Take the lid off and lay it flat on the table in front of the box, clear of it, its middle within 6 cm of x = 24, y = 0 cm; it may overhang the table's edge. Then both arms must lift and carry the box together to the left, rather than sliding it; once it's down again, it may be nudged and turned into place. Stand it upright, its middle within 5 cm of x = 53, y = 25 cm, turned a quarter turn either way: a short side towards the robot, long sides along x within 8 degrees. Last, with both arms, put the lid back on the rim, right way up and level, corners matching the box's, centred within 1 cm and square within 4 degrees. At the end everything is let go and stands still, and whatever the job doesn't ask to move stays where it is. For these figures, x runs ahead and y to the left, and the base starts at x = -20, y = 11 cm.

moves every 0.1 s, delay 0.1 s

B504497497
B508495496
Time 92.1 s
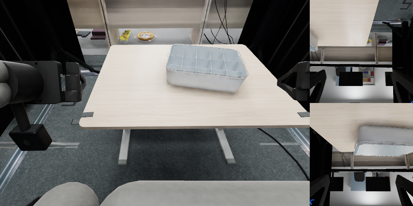C546 R581556314500563578400498502090e615567218 L452555314499562579400501499089e419568218

B513493495
B516491495
B517490495
B517490495
B517490495
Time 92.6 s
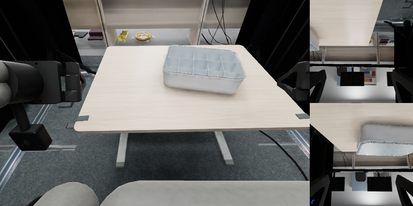C546 R581556314500563578400498502090e615567218 L452555314499562579400501499089e418568218

B516490495
B516490495
B516490494
B517490495
B517490495
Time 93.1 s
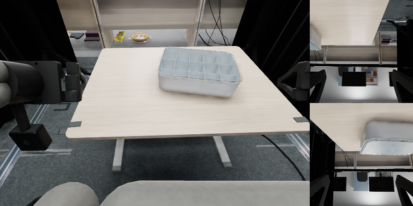C546 R581556314500563578400498502090e615567218 L452555314499562579400501499089e418568218

B517490494
B517490494
B517490495
B516490495
B516490495
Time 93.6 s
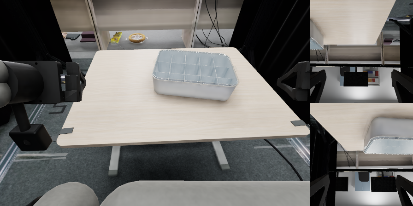C546 R581556314500563578400498502090e615567218 L452555314499562579400501499089e418568218

B516490495
B517490494
B517490494
B517490495
B517490495
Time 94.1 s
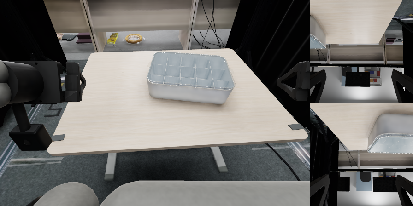C546 R581556314500563578400498502090e615567218 L452555314499562579400501499089e418568218

B517490495
B517490495
B517490495
B516490495
B516491494
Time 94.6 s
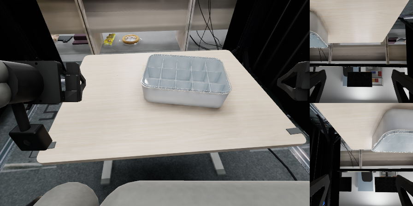C546 R581556314500563578400498502090e615567218 L452555314499562579400501499089e418568218

B516491494
B517491495
B517490495
B513492496
B508494498
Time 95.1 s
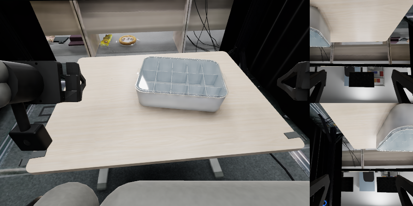C546 R581556314500563578400498502090e615567218 L452555314499562579400501499089e418568217

B504497499
hold
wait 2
R495504509494500501500 L507504510496501499500
R491508518489499502500 L514508520491502498500
R483515529481498503500 L524515533485503498500
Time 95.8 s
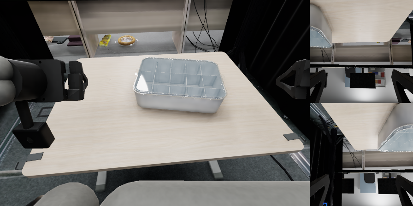C546 R580557317499568573400497502090e617562225 L455556317501566575400502500089e416563225

R479519535476498503500 L530518540483504498500
R476520540473497503500 L535521545481505498500
R474520541473497503500 L536519546480505498500
R474518541474497503500 L537519547480505498500
R473516541474497503500e484436568 L537517546481506498500e516438568
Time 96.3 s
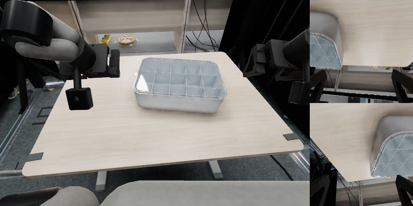C546 R572566334490591541401488503090e621545250 L468566337509585552400508504089e412545250

R474517541474497503500e470431569 L539518546481506497500e528436567
R473509543475497503500e452435573 L538510547483506498500
R474504543478497502500 L537508545484505497500
R474512535478496501500 L533519538482505498500
R480516526482496500500 L527519527485505499500
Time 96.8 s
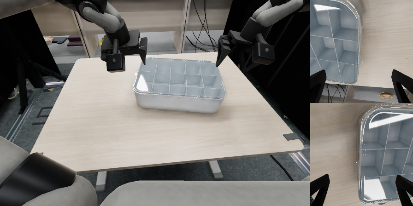C546 R561574356479598493402480509090e602522285 L485574362518596519402517506089e429521283

R482514520487496499500 L522516520489504500500
R488508510493497499500 L514508508494503499500
R496508503496499500500e495518508 L506505503
R502508500 L502502498
R501503500 L502501498
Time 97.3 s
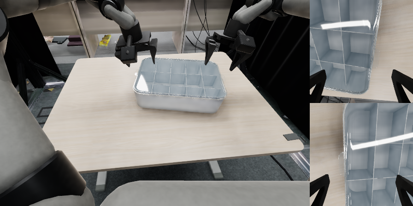C546 R557577361478596481402480509090e587525298 L491578368519598510402518508089e443519295

L502500498
R499502499
R499502499
hold
hold
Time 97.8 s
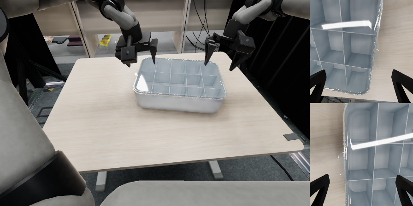C546 R556577361479596481402480508090e587525299 L491578367519598509402519508089e443520295

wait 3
R500504499 L500504499
R500508498 L501507498
R499505499 L501506498
R501505500e498495500 L500506500
R500506500e498494500 L499507501501500501500
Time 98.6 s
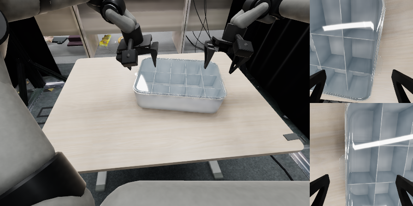C546 R557580361479596481402480509090e588527299 L492580366520598508402519509089e443521295

R499507499 L499510500
R494506499 L500511501
R497505500 L500506502
R500507500 L500506502
R499506501e500500500 L501507502e501497500
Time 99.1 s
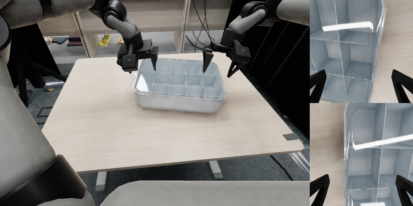C546 R557584360481596481402482507090e588527299 L491583366519598508402518510089e442522295

R495505501e499498500 L505507501e502495500
R493503501 L505506501
R489499501 L509501502
R487498502 L511499501
R492499501 L508498501
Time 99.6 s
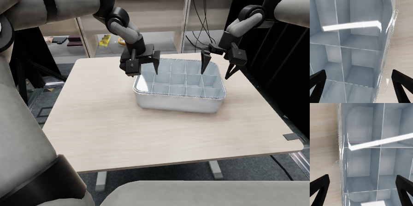C546 R554585361479596481402481508090e587528299 L494587365520598507402519509089e443522296

R493500500 L508498501
R491500500 L509499502
R491499501 L508499501
R492495500 L508494500
R492491500 L507490499
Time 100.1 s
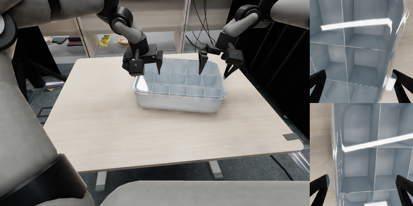C546 R554586361482597481402484508090e587528299 L495587366518598508402518508089e444521296

R492487500 L507487500
R492485500 L507487500
R491483500 L506488499
R491483500 L505488499
R491484500 L505488499
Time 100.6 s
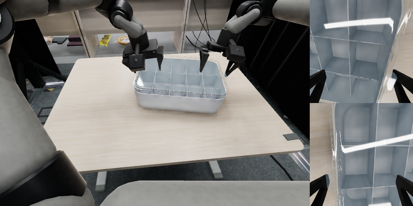C546 R554583361482597481402484510090e587527299 L496582366518598508402518508089e445519296

R491484500 L506488499
R491488500 L506492499
R491491500 L506495499
R491493500 L506498498
R491494500 L505498498
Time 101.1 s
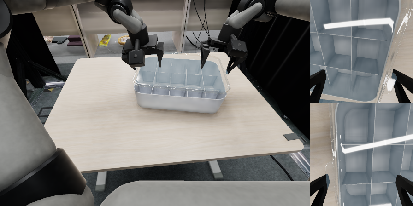C546 R554580361483597481402484510090e587525299 L496580366518598509402518508089e445517295

R491494500 L505498498
R491494500 L505498498
R491493500501499503500 L505498498
R491494500 L505498498
R491494500 L505498498
R491494500 L505497499
R491494500 L505498499
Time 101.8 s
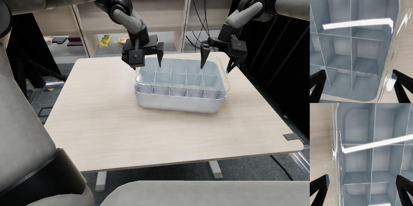C546 R554580361483597481402484509090e588524297 L496580366518598508402518508089e444517294

R489489491 L504492490
R487483482 L502486481
R485475475501500504500 L501479474
R485470472502501504500e521469474 L500474472
R487476479502501504500e513474480 L502479479e481496482
R487480477502500504500 L502483477e480500482
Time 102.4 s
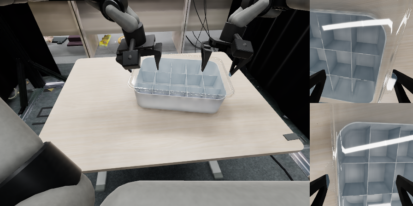C546 R551574349484597480401485509090e596518289 L493574354517598508402516509090e437513287

R485484470501501504500 L501487470
R485485474501500505500 L500491473
R485483476502500505500 L500488476501501498500
R484487470502501504500e514487476 L500489470
R485489473501500504500e511487479 L501492473
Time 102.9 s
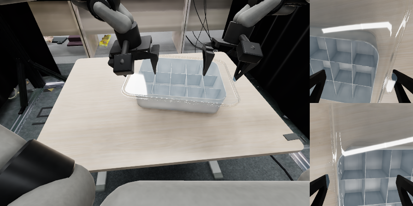C546 R549572337484597480402486510090e603513281 L491572342517598507402516509090e428514279

R486487475502500504500 L501491475501500497500
R484489469501501505500 L500492470501500497500
R485491472501500505500 L501494472
R485490474502500505500 L501493474501500497500
R484490469502501504500 L500494468
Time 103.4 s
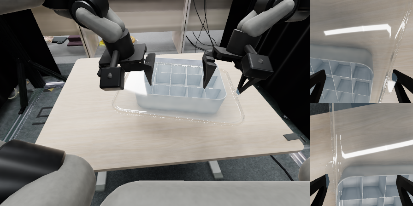C546 R546571323484597481402485510091e610512270 L488570328517598508402516511090e418519267

R485491472501500504500 L501495472
R486490473501500505500 L501495472499499496500
R485491468501501505500 L500495467499499497500
R485491471500500505500e511507483 L501496471499500497500
R486499476501501505500e510511487 L502505476500500496500
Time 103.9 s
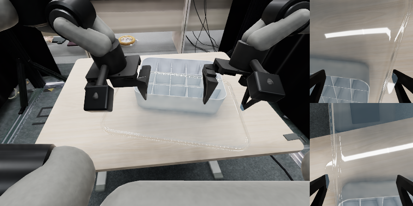C546 R543571309485597481401486510091e616516263 L485570315516598508402515511090e412528258

R486510474500502505500 L502514473499500496500
R487523478500500505500 L503526478499501497500
R488527490500501506500 L504533487498499496500
R490521495499501506500 L506526492498499496500
R491524495498501506500 L507526493498500496500
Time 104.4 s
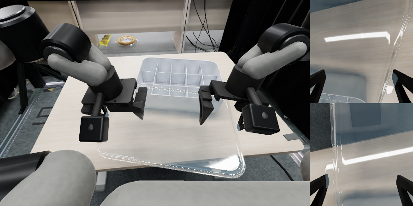C546 R541582301485597482401486510091e620525259 L483581307516598509402515512090e409542251

R491528497500501505500 L507531495498500496500
R491524496499502505500 L507527493497500496500
R492525496498502505500 L507529492497501497500
R492529499499501504500 L508532494498501497500
R492523497498501504500 L508526493497501497500
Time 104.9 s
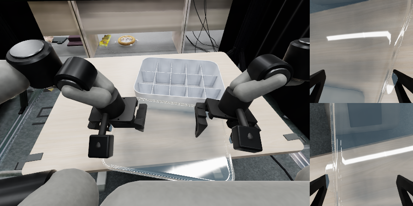C546 R540596301483597483402485510091e621534260 L483595308516598511402515512090e409548249

R492516497498501504500e500514502 L508519494497500497500
R492514499499501504500e500514501 L508517496498500497500
R493513497498501504500 L509514495498500496500
R493508498499501504500 L508510494498500496500
R498501499500501504500 L502504496498500497500
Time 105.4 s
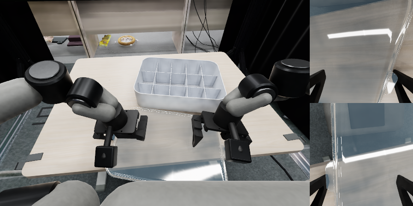C546 R540604300484597482402485510091e621539261 L483603307517598510402515511090e409550249

R503498498499501504500 L497500497498500497500
R508495499500501503500 L492497498
R511495499 L488497500
R508483500 L490485502
R504471500 L493474502
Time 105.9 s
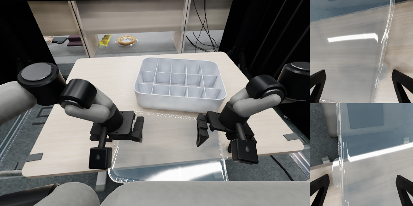C546 R544602299481596481402483512090e623542257 L481602305521598506403520511090e409552246

R500476501 L496480502
R499490501 L496491504503500502500
R499498499 L496500502
R499498499 L496500502
R499498499 L497500502
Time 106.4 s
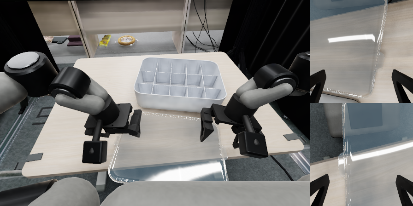C546 R544597299480596482402482512090e623542255 L480596306521597507403520512090e409552246

R500498499 L497500502
L498500502
hold
hold
hold
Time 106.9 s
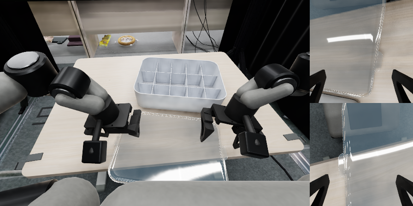C546 R544596299480596482402482512090e623542255 L480596306520598508403519512090e409551247

R499494505501506499500 L501495509
R498490510501512497500 L502490517
R496483518503520495491 L504484528500500501491
R496479521503525494491 L507480535501499501491
R496478522503528493489 L508477540501500501489
R496479522502529492494 L508477540501500501494
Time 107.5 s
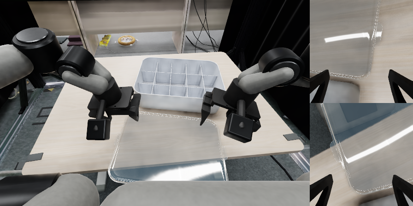C546 R542587308482598493412487546078e622538255 L481589320517598510402516511078e412540258

R495482522503528492490 L508480540501500502490
R495483523504528492494 L508483538501501502494
R494487523504528492490 L508488539500501501490
R493490524504528492494 L508491540500501501494
R493493526504528492490e474474533 L508497539500501502490
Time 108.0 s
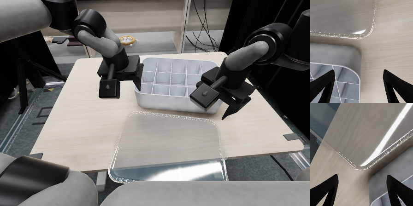C546 R540580318495600503445495583061e615525265 L483580342514598513401513511061e421525274

R494496525504528492494e470479536 L508500538500501502494
R494505522502528493490 L507504538500501502490
R494510522502528492494 L507509538500500502493
R493507522503526492491 L507510535500500501491
R493507520502524493495 L508510532499501501495
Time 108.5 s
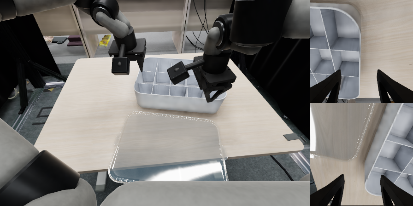C546 R538579330511599508492493599046e601515280 L486579362511598517401509511046e434520288

R494507514501518495494 L506508524499501501494e526498520
R495506510501513496500 L506507517
R497504505501506498500 L504504507
R498503503 L502501503
R500502501 L501502499
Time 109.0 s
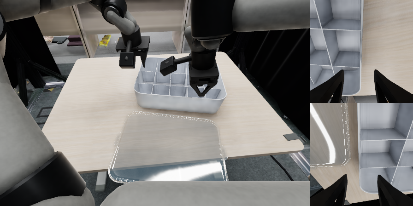C546 R537580335517598507511492599041e591514289 L487581370509598517401507511040e443520295

R500502501e497497501 L501501498
R500501502e497497501
R500500503
R500499503
hold
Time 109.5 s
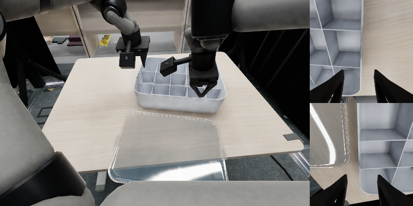C546 R537581335517598507511491599041e591514289 L487581370510598516401508511040e443520295

hold
hold
hold
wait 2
R499507501 L501506500
R499514502500501499500 L502512499
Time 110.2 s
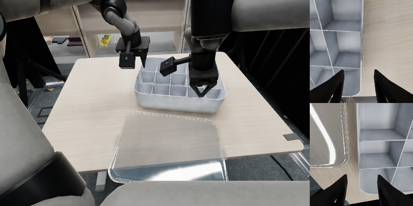C546 R537581335518598508511490599041e590515289 L487581370510598516401508512040e443521295

R500521500 L503516499
R500522499 L503519500
R500522499e498509506 L502519501
R500520500e497506505 L501518501
R500518498 L502516501e501501501
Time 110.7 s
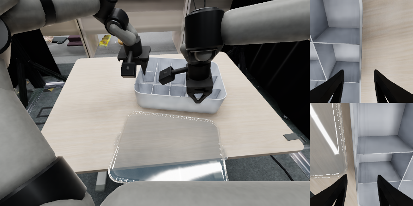C546 R537591335519598507512491599041e589519292 L487591369509598515401507512040e442524295

R499515500 L502514502e502497502
R500511497499500500460 L499508502501500500460
R500505498499500500460e499499501 L502499503501500500460
R500500499500501500474e499496500 L503497503501500500474
R500500500500500500495 L502497503501500500495
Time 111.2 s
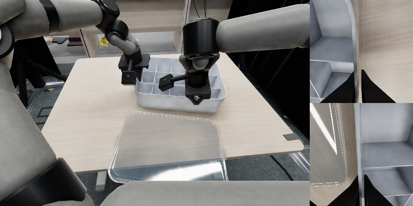C546 R536595335518598506512492599003e589521293 L487596368510598514401509512002e441525295

L502498502
L502498502
L501499501
R500494501 L501494501
R500489501 L501488501
R500480501 L501480501
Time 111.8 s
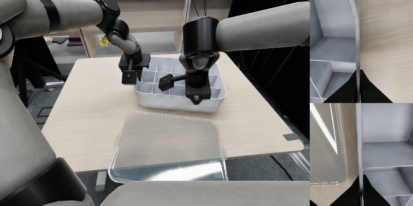C546 R537594335519598506512492599003e588519293 L488595368510598515401509512002e442524295

R499475500 L501474501
R500473500e496470488 L501472501
R500473500e495469487 L501473500
R499481501 L501483500
R499491501 L501491500
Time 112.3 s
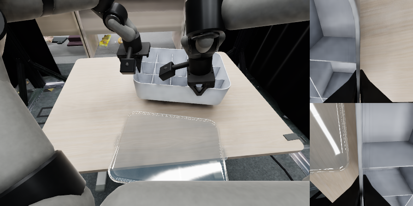C546 R537583336519598507512491599003e587509289 L488584369510598515401508512002e443519295

hold
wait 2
B501501506
B503502511
B504504517
B505506518
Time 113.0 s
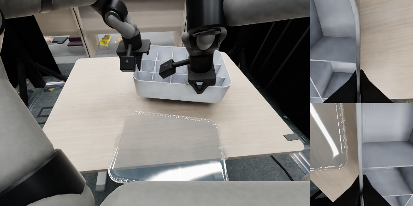C546 R537583336519598507512491599003e586508289 L488583369510598515401508512002e443518294

B505507519
B505508519
B505508519
B505508519
B505508519
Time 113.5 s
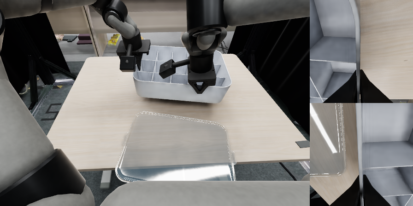C546 R537583336519598506512491599003e587508288 L488583369510598515401508512002e443518294

B505507518
B505507518
B505507518
B505508519
B505508519
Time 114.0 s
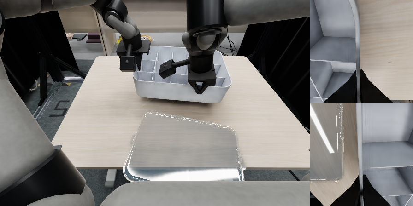C546 R537583335519598506512491599003e587508288 L488583369510598515401508512002e443518294

B505508519
B505507519
B505507518
B505507518
B505508518
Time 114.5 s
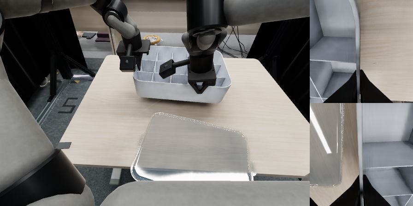C546 R537583335519598506512491599003e587508288 L488583369510598515401508512002e443518294

B505508519
B506508519
B506507519
B506507519
B505507519
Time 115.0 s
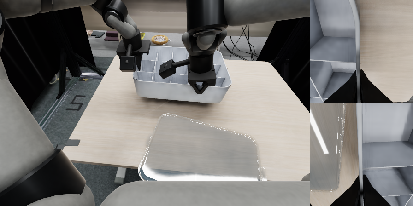C546 R537583335519598506512491599003e587508288 L488583369510598515401508512002e443518294

B505508518
B505508518
B505508518
B505507519
B505507519
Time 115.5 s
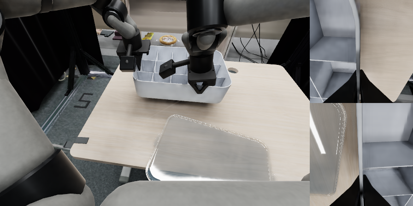C546 R537583335519598506512491599003e587508288 L488583369510598515401508512002e443518294

B506507519
B506507519
B506508518
B505508518
B505508519
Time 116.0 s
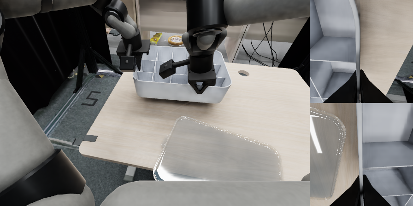C546 R537583335519598506512491599003e587508288 L488583369510598515401508512002e443518294

B505507519
B505507519
B506507519
B506507519
B506507518
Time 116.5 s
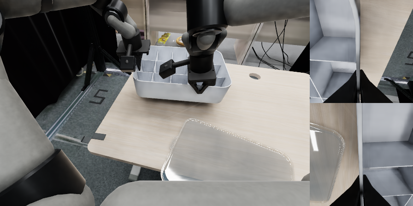C546 R537583335519598506512491599003e587508288 L488583369510598515401508512002e443518294

B505507518
B504506513
B503504507
hold
hold
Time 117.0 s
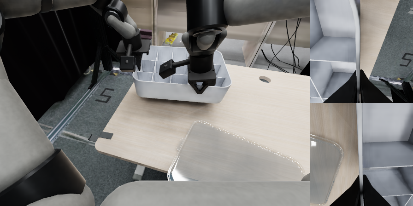C546 R537583335519598507512491599003e587508288 L488583369510598515401508512002e443518294

hold
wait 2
R504500503500496500498 L499500496500495500498
R507500506500491500498 L497500491500491500498
R511498512501486500498 L497499487501486499498
R513497515501484500498 L496497484501483499498
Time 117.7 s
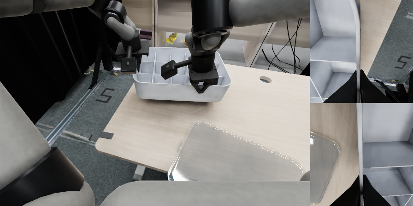C546 R539583338518598508501492600003e589506286 L487584365508598516400508501002e439516291

R513497517501482501498 L498497482501481500498
R513497518500482501498 L499497482501481500498
R511497518500482500498 L501497483501481500498e481502482
R510498518500482500498 L501498483500481499498e482505483
R509498519501482500498e516511495 L503498483501482499498
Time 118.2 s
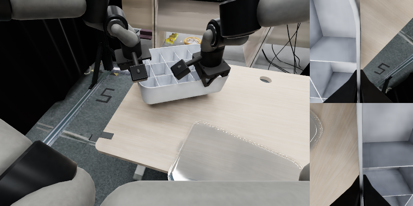C546 R545583346515598514468491594003e596505281 L487584356502598517405507468002e431513282

R509499519500482501498e515514497 L505498483501482499498
R507501521500483502498 L506496486501482501498
R507502521499483501498 L507497486501482501498
R505502522499483500498 L508498486501482501498
R504503521499482500498 L509498487501482501498
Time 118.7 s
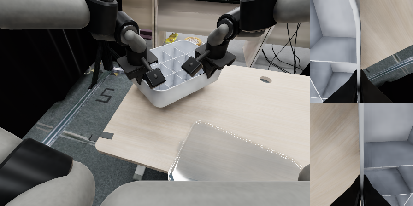C546 R549582357510598518439491579003e600509281 L491583347497599517421508440002e429512278

R503504522499482501498 L510499488501482501498
R502505523499483501498 L511501488500482501498e509497506
R500505525500483500498 L512501491501482501498e512498510
R499506525500483500498 L513502492501482501498
R497511523499482500498e487518520 L514506492500482501498
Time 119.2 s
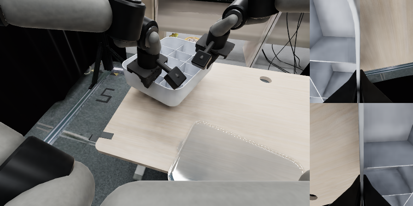C546 R549580369503598521417491555003e597513286 L497582340491598516444509417002e434509280

R497514524498483500498e484521522 L515507494500482501498
R496520524499484500498 L515514496500483501498
R495526523499484499498 L515521498500483501498
R498532513499491499498 L509526499500490501498e514520522
R499535504498497499498 L503528500499496501498e505522516
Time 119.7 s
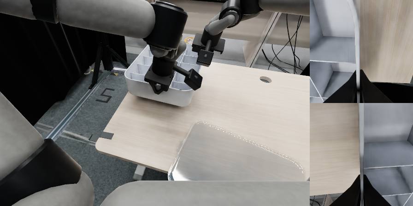C546 R547587380497598521405491530003e589521295 L505588338486598513469509405002e443510288

R502527501 L500522501
R502520501 L499516501
R502509502501501501534 L498508503501500501534
R502505502501501501534 L499503503501500501534
R502505501500502500526 L498501503501500500526
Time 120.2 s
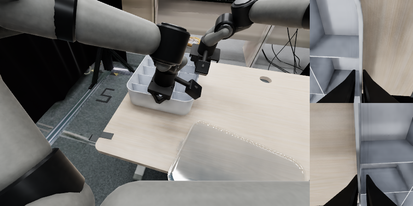C546 R546593380496598520405491528030e588524297 L505594337487598512470507405029e444515291

R506506502500503499506 L498501502501500500507
R506506501 L498502502
R505507501 L498501503
R504505501 L499501502
R504495501 L499493500
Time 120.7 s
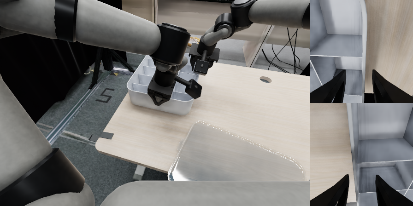C546 R546593380497598520405491530036e588524297 L505594338487598513469509405035e444514291

R502487500 L499485500
R501472500 L499471500
R501460500 L500462499
R501458502 L501461500
R502464502 L502466499
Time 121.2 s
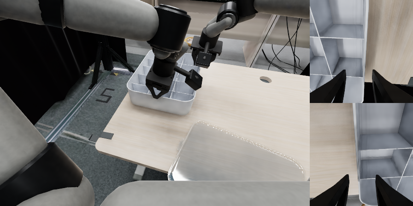C546 R546582380497598520405491530036e588520296 L504582339486598513470509405035e444510288

R501481501 L502481498
R501493501 L502492498
L502499497e499504501
L502500497e498504501
L501500498
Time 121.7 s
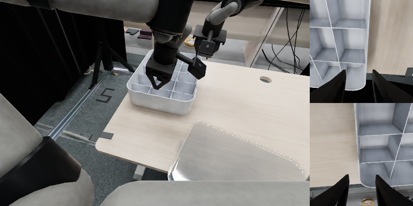C546 R547577380497598520405491531036e587518295 L505577339486598514469509405035e443506286

hold
L500499498
hold
hold
hold
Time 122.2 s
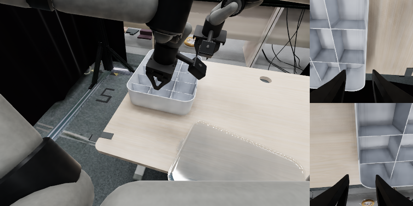C546 R547577380497598520405491531036e587518295 L505577338486598513470509405035e443507286

B496498503
B492496507
B488494509
B485492510
B484491510
B483490510
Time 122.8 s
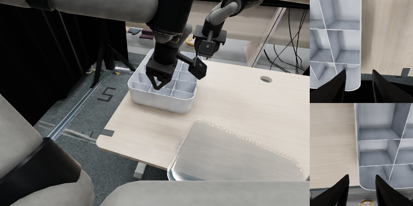C546 R547577380497598520405491530036e587518295 L505577338486598513469509405035e443507286

B483490511
B483490511
B483490510
B483490510
B483490510
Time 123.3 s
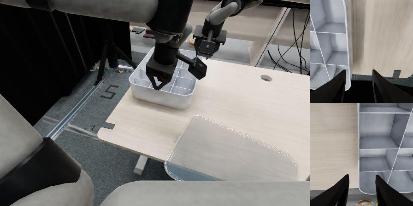C546 R547577380497598520405491530036e587518295 L505577338486598513469508405035e443507286

B483491511
B483491511
B483491511
B483490510
B483490510
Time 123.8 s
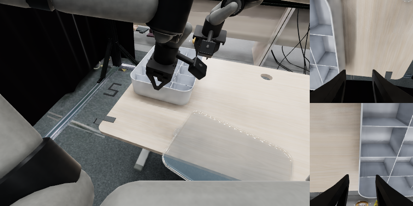C546 R547577380497598520405491530036e587517295 L505577338486598513469509405035e443507286

B483490510
B483490510
B483490511
B483490511
B483491511
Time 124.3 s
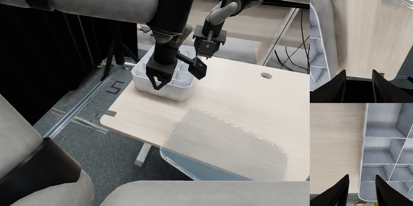C546 R547577380497598520405491530036e587517295 L505577338486598513469509405035e443507286

B483491510
B483491510
B483490511
B483490511
B483490511
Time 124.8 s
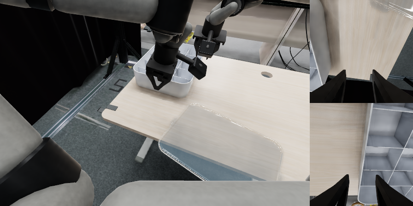C546 R547577380497598520405491530036e587517295 L505577338486598513469509405035e443507286

B483490510
B483491510
B483491510
B483491510
B483490510
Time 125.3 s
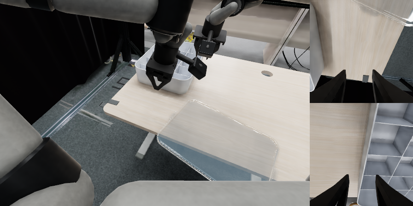C546 R547577380497598520405491530036e587517295 L505577338486598513469509405035e443507286

B483490511
B483490511
B482490511
B482491511
B483491510
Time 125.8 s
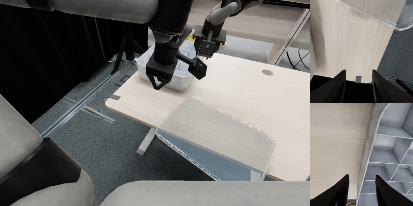C546 R547577380497598520405491530036e587517295 L505577338486598513469509405035e443507286

B483491510
B483491510
B483490510
B483490511
B483490511
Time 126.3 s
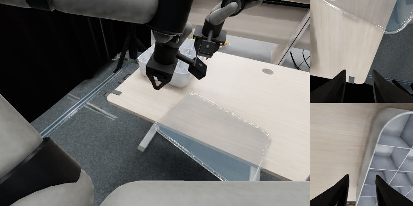C546 R547577380497598520405491530036e587517295 L505577338486598513469509405035e443507286

B483490511
B487493507
B491496504
B495498501
hold
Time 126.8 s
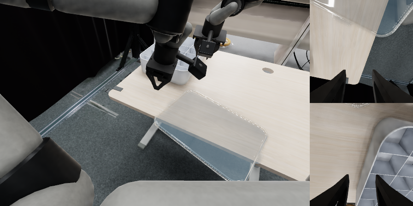C546 R547577380497598520405491530036e588518295 L505577338486598513469509405035e442508286

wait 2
R503504490501493501507 L506504493499503498507
R506508479501485502507 L512509485499507495507
R511514467502477505515 L520515476498511492515
R515518461503473506511 L526520471497513490512
R517524455503471506518 L528522468496514488518
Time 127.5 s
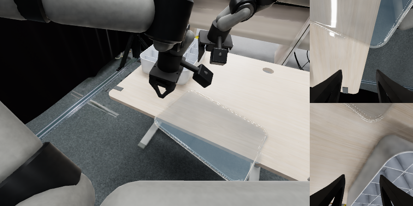C546 R550580369489597522401488500052e597522289 L512582330497599512459509409051e440512286

R517524454503471506512 L528522467496515488513
R517524452503470506518e532533471 L528522466497515488519
R518525452502470506512e528534470 L529521466497515488513
R516522454502471505517 L528520467497514488517
R514521457502473505511 L526519469497513489511e502503503
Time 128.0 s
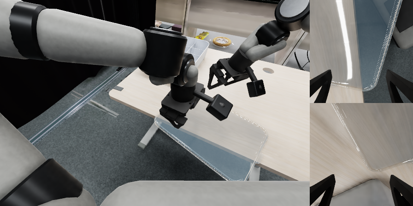C546 R557590347470594518417484447079e612535276 L525592314518598505439515422078e436522287

R512520464500479504511 L521515475497511491512e505493503
R508514473501484504506 L515510483498508494507
R503506487501492503500e509476489 L509504492500504497500
R500492498502497502500e503484495 L504502497
R498484509505499501500 L502500500
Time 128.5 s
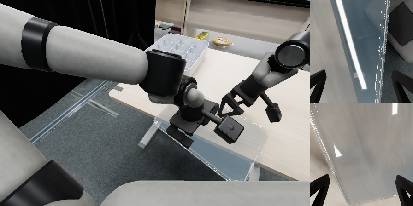C546 R561599334465593508432480430089e618537267 L531596306527596499433518428089e436523288

R499496502
R499501498
Re501505499 L502500499
Re500505499 L502500499
hold
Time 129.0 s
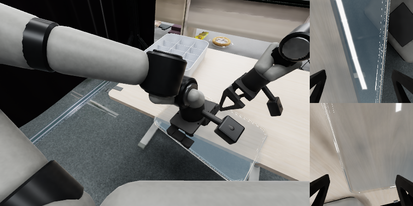C546 R561595336464593512432482429089e618535267 L531596306527596499433518428089e436523288

R501503499
R501502499
Re500504500
R499497501e500504500
R499498501e500505500
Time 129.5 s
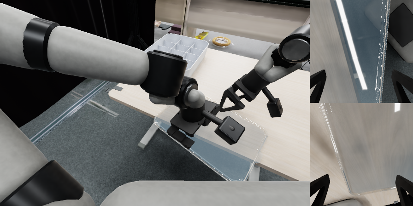C546 R561596335464593511432481430089e618535267 L532597306527596499433518428089e436523288

Re500505500
hold
R501503499
hold
Re500505500
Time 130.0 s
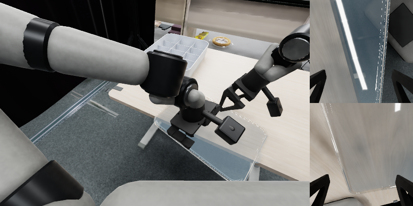C546 R561596335464593511432481429089e618535267 L532597306527596499433518428089e436523288

Re500505500
Re500505500
R500502500 L500503500
R500506499 L500506500
R500507499e500491501 L499506500
R501508499e500490501 L499508499e504490501
R501505500 L499509499e505488501
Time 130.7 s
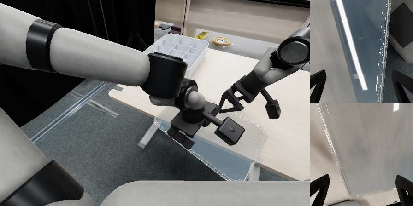C546 R561599334463592509432479430089e618534267 L532599305529596498433519428089e437523289

R500502503 L498507499500501500500
R501507501 L499504501
R501509500 L498507501e504495502
R502510500e500495501 L499506501e505493502
R501510499e499493502 L499505500
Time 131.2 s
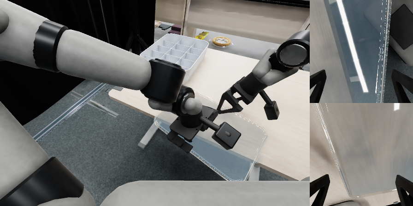C546 R560601335462592510432479430089e618533267 L532602305529596498433519428089e438521289

R501505501 L500504500
R500501503 L499504500
R501503501 L499504500
R501504501 L499504501
R501505501 L499504501e504495501
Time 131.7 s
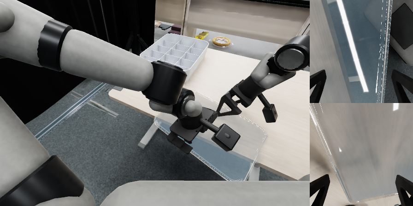C546 R560602335462592511432480429089e618532267 L532603305529596498432519429089e440520290

R501505501 L499503501e504494501
R502506500 L498502500
R502506500 L499501500
R502506500e499495501 L499503500
R502506500e499494502 L499503500
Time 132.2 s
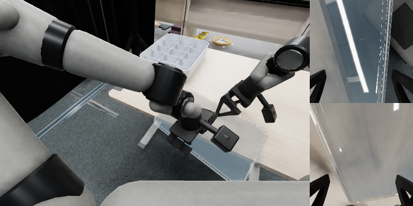C546 R560603335462592510432480430089e618531268 L532604305529596498432519429089e440519290

R501503500 L498503500
R501503501 L498503501
R501504501 L499503500
R501504501 L499503500
R502505500 L499503501
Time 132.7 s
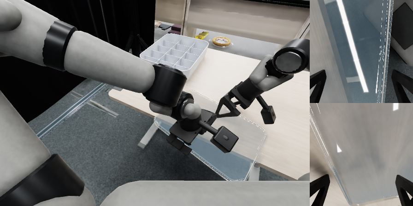C546 R560604335462592511432480429089e618531268 L532605305529596498432519429089e441519291

R500500500500500500500 L500500500
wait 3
R501501499 L501497503
R500501497501501498500 L501494505
R499501496 L502496504
R497500495 L502498504
R496500494 L503500503
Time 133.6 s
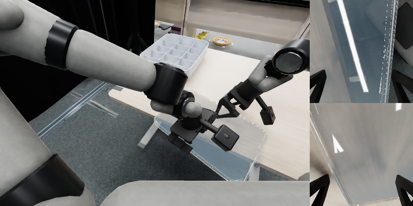C546 R560604335464592512431483429089e618530268 L533605307529596499433520429089e442519291

R495500492 L503500503
R495500492 L504501504
R495500492 L504500505
R495494493 L503493505
R495488493 L502487505
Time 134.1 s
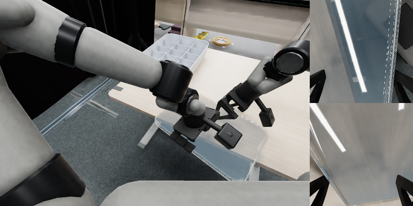C546 R559604334465593514431484430090e618530267 L534605307527596497432517429090e443518292

R496477494 L501476505
R497470496 L502465506
R496462496 L502458507
R496459496e500495496 L502456507
R496458497e499496497 L502455507503499499500
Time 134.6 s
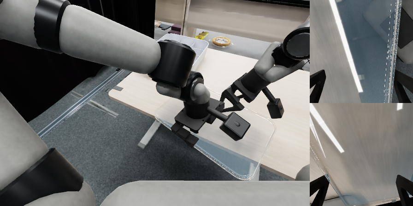C546 R559589333466593514431485429090e618526265 L534592306526596495432515429090e441513288

R496461496498499503500 L502455507503499499500
R497470493496499502500 L501461506e492497490
R496469495 L501466507e492501492
R495481495 L501480507
R494493494498499502500 L500491507
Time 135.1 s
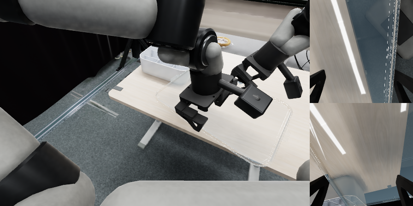C546 R559575334465593514431485430090e618523264 L535576307527596497431517429090e439509283

R494499493497499502500 L500495505
R495499493497499502500 L500496506
R495499494497499502500 L501496506
R495499494497499502500 L501495506
R495499493497499502500 L501495506
R495500493497499502500 L501495506
R495500493498499502500 L501496506
R495500493498499502500 L501496506 B503503495
R495500493497499501500 L501495506 B506506490
R495500494497499501500 L501495506 B510509486
R495500494497499502500 L501495506 B513512485
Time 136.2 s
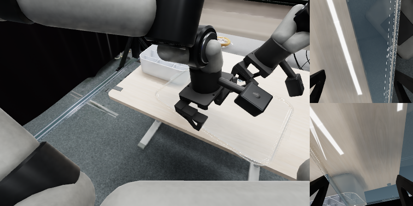C546 R559574334465593514431485430091e617523264 L535576307526596496431516429091e439510283

R495500493497499502500 L501495506 B514513484
R495499493498499502500 L501496506 B515513484
R495500493497499502500 L501496506 B515513484
R495500494497499501500 L501495506 B515513484
R495500494497499501500 L501495506 B515513484
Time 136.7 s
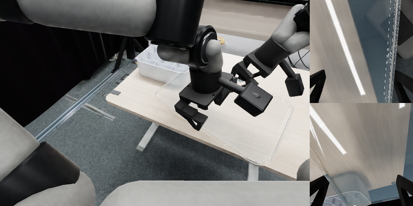C546 R559574334465593514431485430091e617523264 L535576307526596496431516429091e439510283

R495500493497499502500 L501495506 B515513484
R495500493498499502500 L501495506 B515513483
R495499493498499502500 L501496506 B515513483
R495500493498499501500 L501496506 B515513483
R495500493497499501500 L501495506 B514513484
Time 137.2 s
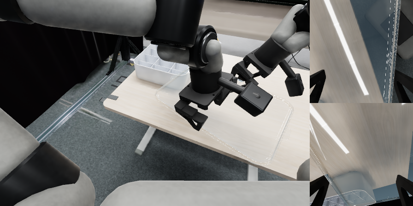C546 R559575334465593514430485430091e617523264 L535576307526596496431516429091e439510283

R495500493497499502500 L501495506 B514513484
R495500493497499502500 L501495506 B514513484
R495499493497499502500 L501496506 B515513484
R495499493497499502500 L501496506 B515514484
R495499493497499502500 L501495506 B515514484
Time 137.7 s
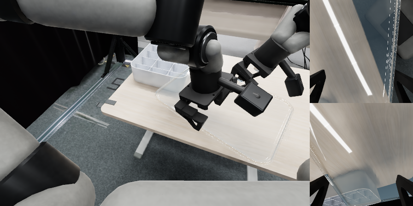C546 R559575334465593514430485430091e617523264 L535576307526596496431516429091e439510283

R495499493497499502500 L501495506 B515514484
R495500493497499502500 L501495506 B515513483
R495500493497499502500 L501496506 B515513483
R495499493497499502500 L501495506 B515513483
R495499493497499502500 L501495506 B515513484
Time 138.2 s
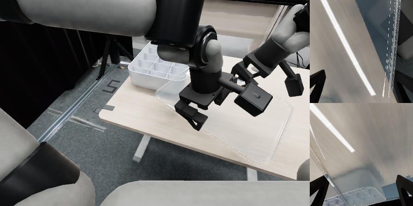C546 R559575334465593514430485430091e617523264 L535576307526596496431516429091e439510283

R495499493497499502500 L501495506 B515514484
R495499493497499502500 L501496506 B514514484
R495500493497499502500 L501496506 B514514484
R495500493497499502500 L501495506 B514513484
R495499493497499502500 L501495506 B515513484
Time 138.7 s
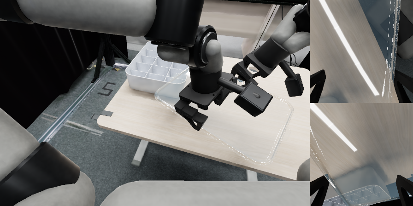C546 R559575334465593514430485430091e617523264 L535576307526596496431516429091e439510283

R495499493497499502500 L501495506 B515513484
R495499493497499502500 L501496506 B515513484
R495499493497499502500 L501496506 B515514483
R495499493497499502500 L501495506 B514514483
R495500493497499502500 L501495506 B514514483
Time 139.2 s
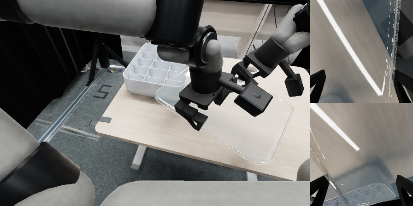C546 R559575334465593514430485430091e617523264 L535576307526596496431516429091e439510283

R495500493497499502500 L501495506 B514513484
R495499493497499502500 L501495506 B515513484
R495499493497499502500 L501495506 B515513484
R495499493497499502500 L501496506 B515513484
R495499493497499502500 L501495506 B515514484
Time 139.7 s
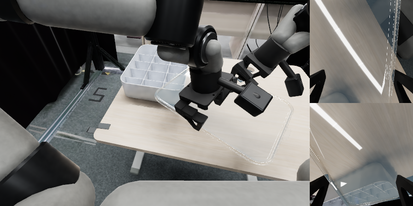C546 R559575334465593514430485430091e617523264 L535576307526596496431516429091e439510283

R495499493497499502500 L501495506 B514514484
R495500493497499502500 L501495506 B514514483
R495500493497499502500 L501496506 B514514483
R495499493497499502500 L501496506 B515513483
R495499493497499502500 L501495506 B515513484
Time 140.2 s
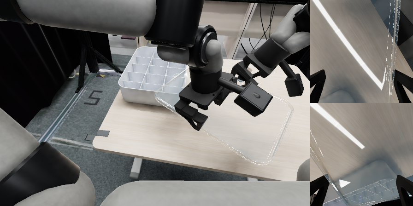C546 R559575334465593514430485430091e617523264 L535576307526596496431516429091e439510283

R495499493497499502500 L501495506 B515513484
R495499493497499502500 L501495506 B514514484
R495500493497499502500 L501496506 B514514484
R495500493497499502500 L501495506 B514514484
R495499493497499502500 L501495506 B515513484
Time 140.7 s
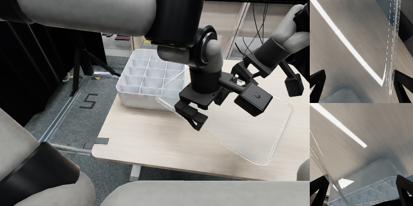C546 R559575334465593514430485430091e617523264 L535576307526596496431516429091e439510283

R495499493497499502500 L501496506 B515513484
R495499493497499502500 L501496506 B515513483
R495499493497499502500 L501495506 B514514483
R495499493497499502500 L501495506 B514514484
R495500493497499502500 L501495506 B514514484
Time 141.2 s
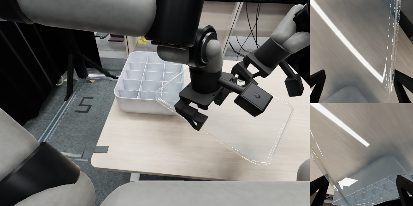C546 R559575334465593514430485430091e617523264 L535576307526596496431516429091e439510283

R495500493497499502500 L501495506 B514514484
R495499493497499502500 L501496506 B514514484
R495499493497499502500 L501496506 B514513484
R495499493497499502500 L501495506 B515513483
R495499493497499502500 L501495506 B515513483
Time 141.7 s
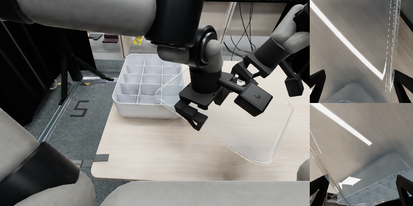C546 R559575334465593514430485430091e617523264 L535576307526596496431516429091e439510283

R495499493497499502500 L501495506 B515514483
R495499493497499502500 L501496506 B511511489
R495500493497499502500 L501496506 B507507494
R495500493497499502500 L501495506 B503504498
R495499493497499502500 L501495506
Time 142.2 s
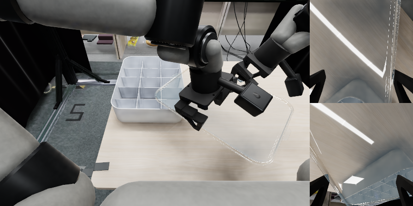C546 R559575334465593514430485430091e617522264 L535576307526596496431516429091e438510283

R495499493497499502500 L501495506
R495499493497499502500 L501496506
R490500497497502502500 L493496512501502499500
R485500501497505502500 L486496518501505499500
R480501505498507501500 L478495527502508498500
R477500508498509501500 L475495530502509497500
R483499503498505501500 L484494522502505497500
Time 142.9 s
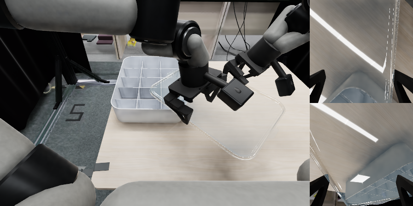C546 R554575337467593518423484439091e615519267 L527577313525597493423516438091e433513281

R482499503498505501500 L484494522502505498500
R477499505498509502500 L479495525502510499500
R480498504498506502500e490490508 L481495525502506498500
R479498503498506502500e489490509 L482495523502506498500
R475500505498509502500 L478497524501509499500
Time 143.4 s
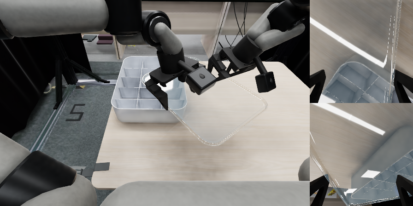C546 R548574343469592523415484449091e610512271 L518577322525596489415516449091e428519280

R479502502497506501500 L482497523501506498500
R478499502498505501500 L483496522501506498500
R474498505498509503500 L479498524501510498500e502499504
R477498503498506502500 L482498521501507499500e503495504
R477498503498506501500 L484497520501508499500
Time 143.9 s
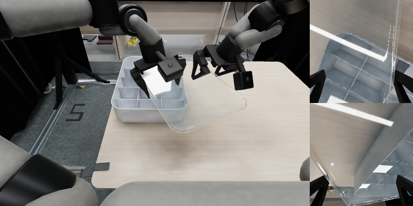C546 R540576347472592526409483462091e604506274 L507577332525596486410517460091e427522281

R475499507499509501500 L482494523502511499500
R477499503499506502500 L485497521501507499500
R477498503499506502500 L486500517500508499500e511492510
R472498507499509502500 L482501520500511500500e516490514
R476497506499506501500e488499509 L486498520501507499500
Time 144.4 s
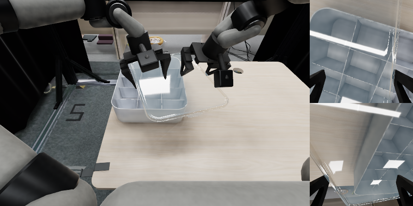C546 R531577351476593530404482478091e596501279 L495578343522596482404517476091e431521286

R478498506499506500500e490503510 L490494518501508499500
R473500506499509503500 L485499520499511499500
R476501504499507502500 L487500518500508499500e521495516
R476501504499506501500 L488503516499509499500e525496518
R474500508499509501500e488508514 L486500520499512499500
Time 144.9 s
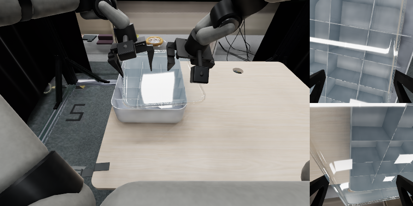C546 R523576356481593533402483492091e590501283 L487578352520596479402518490091e439522293

R477499507500507501500e495513512 L489495521501508500500
R483512502498504502500 L496509512500506500500
R485521502498504502500 L498519509499507499500
R485521498e500509517 L498523505499504499500
R489514496e507514513 L501520499497502499500
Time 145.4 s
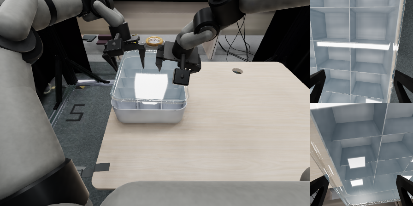C546 R517583360485592535401483503091e587506288 L481582361516597481401517501091e447528300

R492506496 L505508498
R494501499 L507500501
R498500498e508511501 L503499501
R501500497e511512500 L499499501
R504500497 L497498501
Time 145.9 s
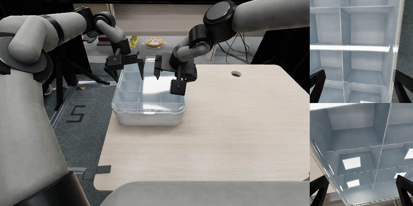C546 R516589359484592535402482502091e590513291 L480590360517596479402517501091e446537301

R507500498 L494498500
R509498499 L491497501
R511497499 L488497501
R508487496 L491486500
R505476495 L493475498
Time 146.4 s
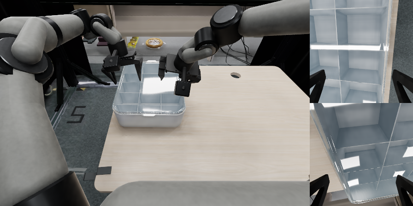C546 R520591359483592535402481503090e594516289 L477592360518596479402518501091e445535300

R505459490e512484487 L493460492
R507449487 L492448489
R509449478 L489447481
R512454471 L485452474
R510463470 L486463474
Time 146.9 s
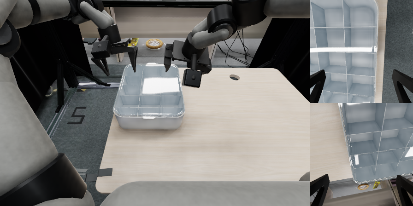C546 R524574350483593534402481502090e600512282 L473574351517596477402518503091e441521295

R509468476 L488471477
R505482486 L491485488e494479485
R502492494 L494494496e501486494
R501498499 L497498500
R500499498
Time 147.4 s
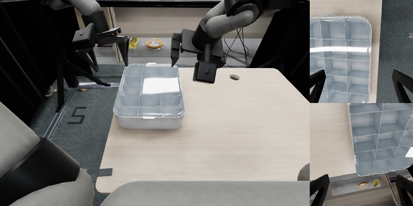C546 R526566345482592535402480502090e605511275 L470567345519596478402519501091e436512287

R500498499
hold
hold
hold
hold
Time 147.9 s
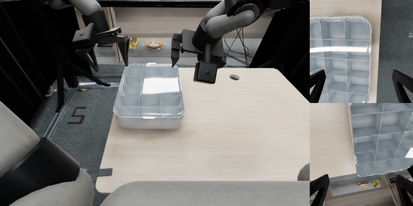C546 R526566344482592535402481502090e605511275 L470567345518596478402519502091e436512287

hold
hold
hold
hold
hold
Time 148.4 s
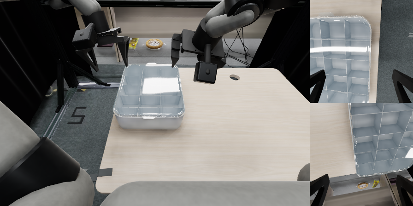C546 R526566344482592535402481502090e605511275 L470567345518596478402519502091e436512287

hold
hold
hold
hold
hold
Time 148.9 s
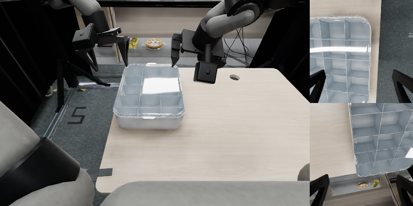C546 R526566344482592535402481502090e605511275 L470567345518596478402519502091e436512287

done
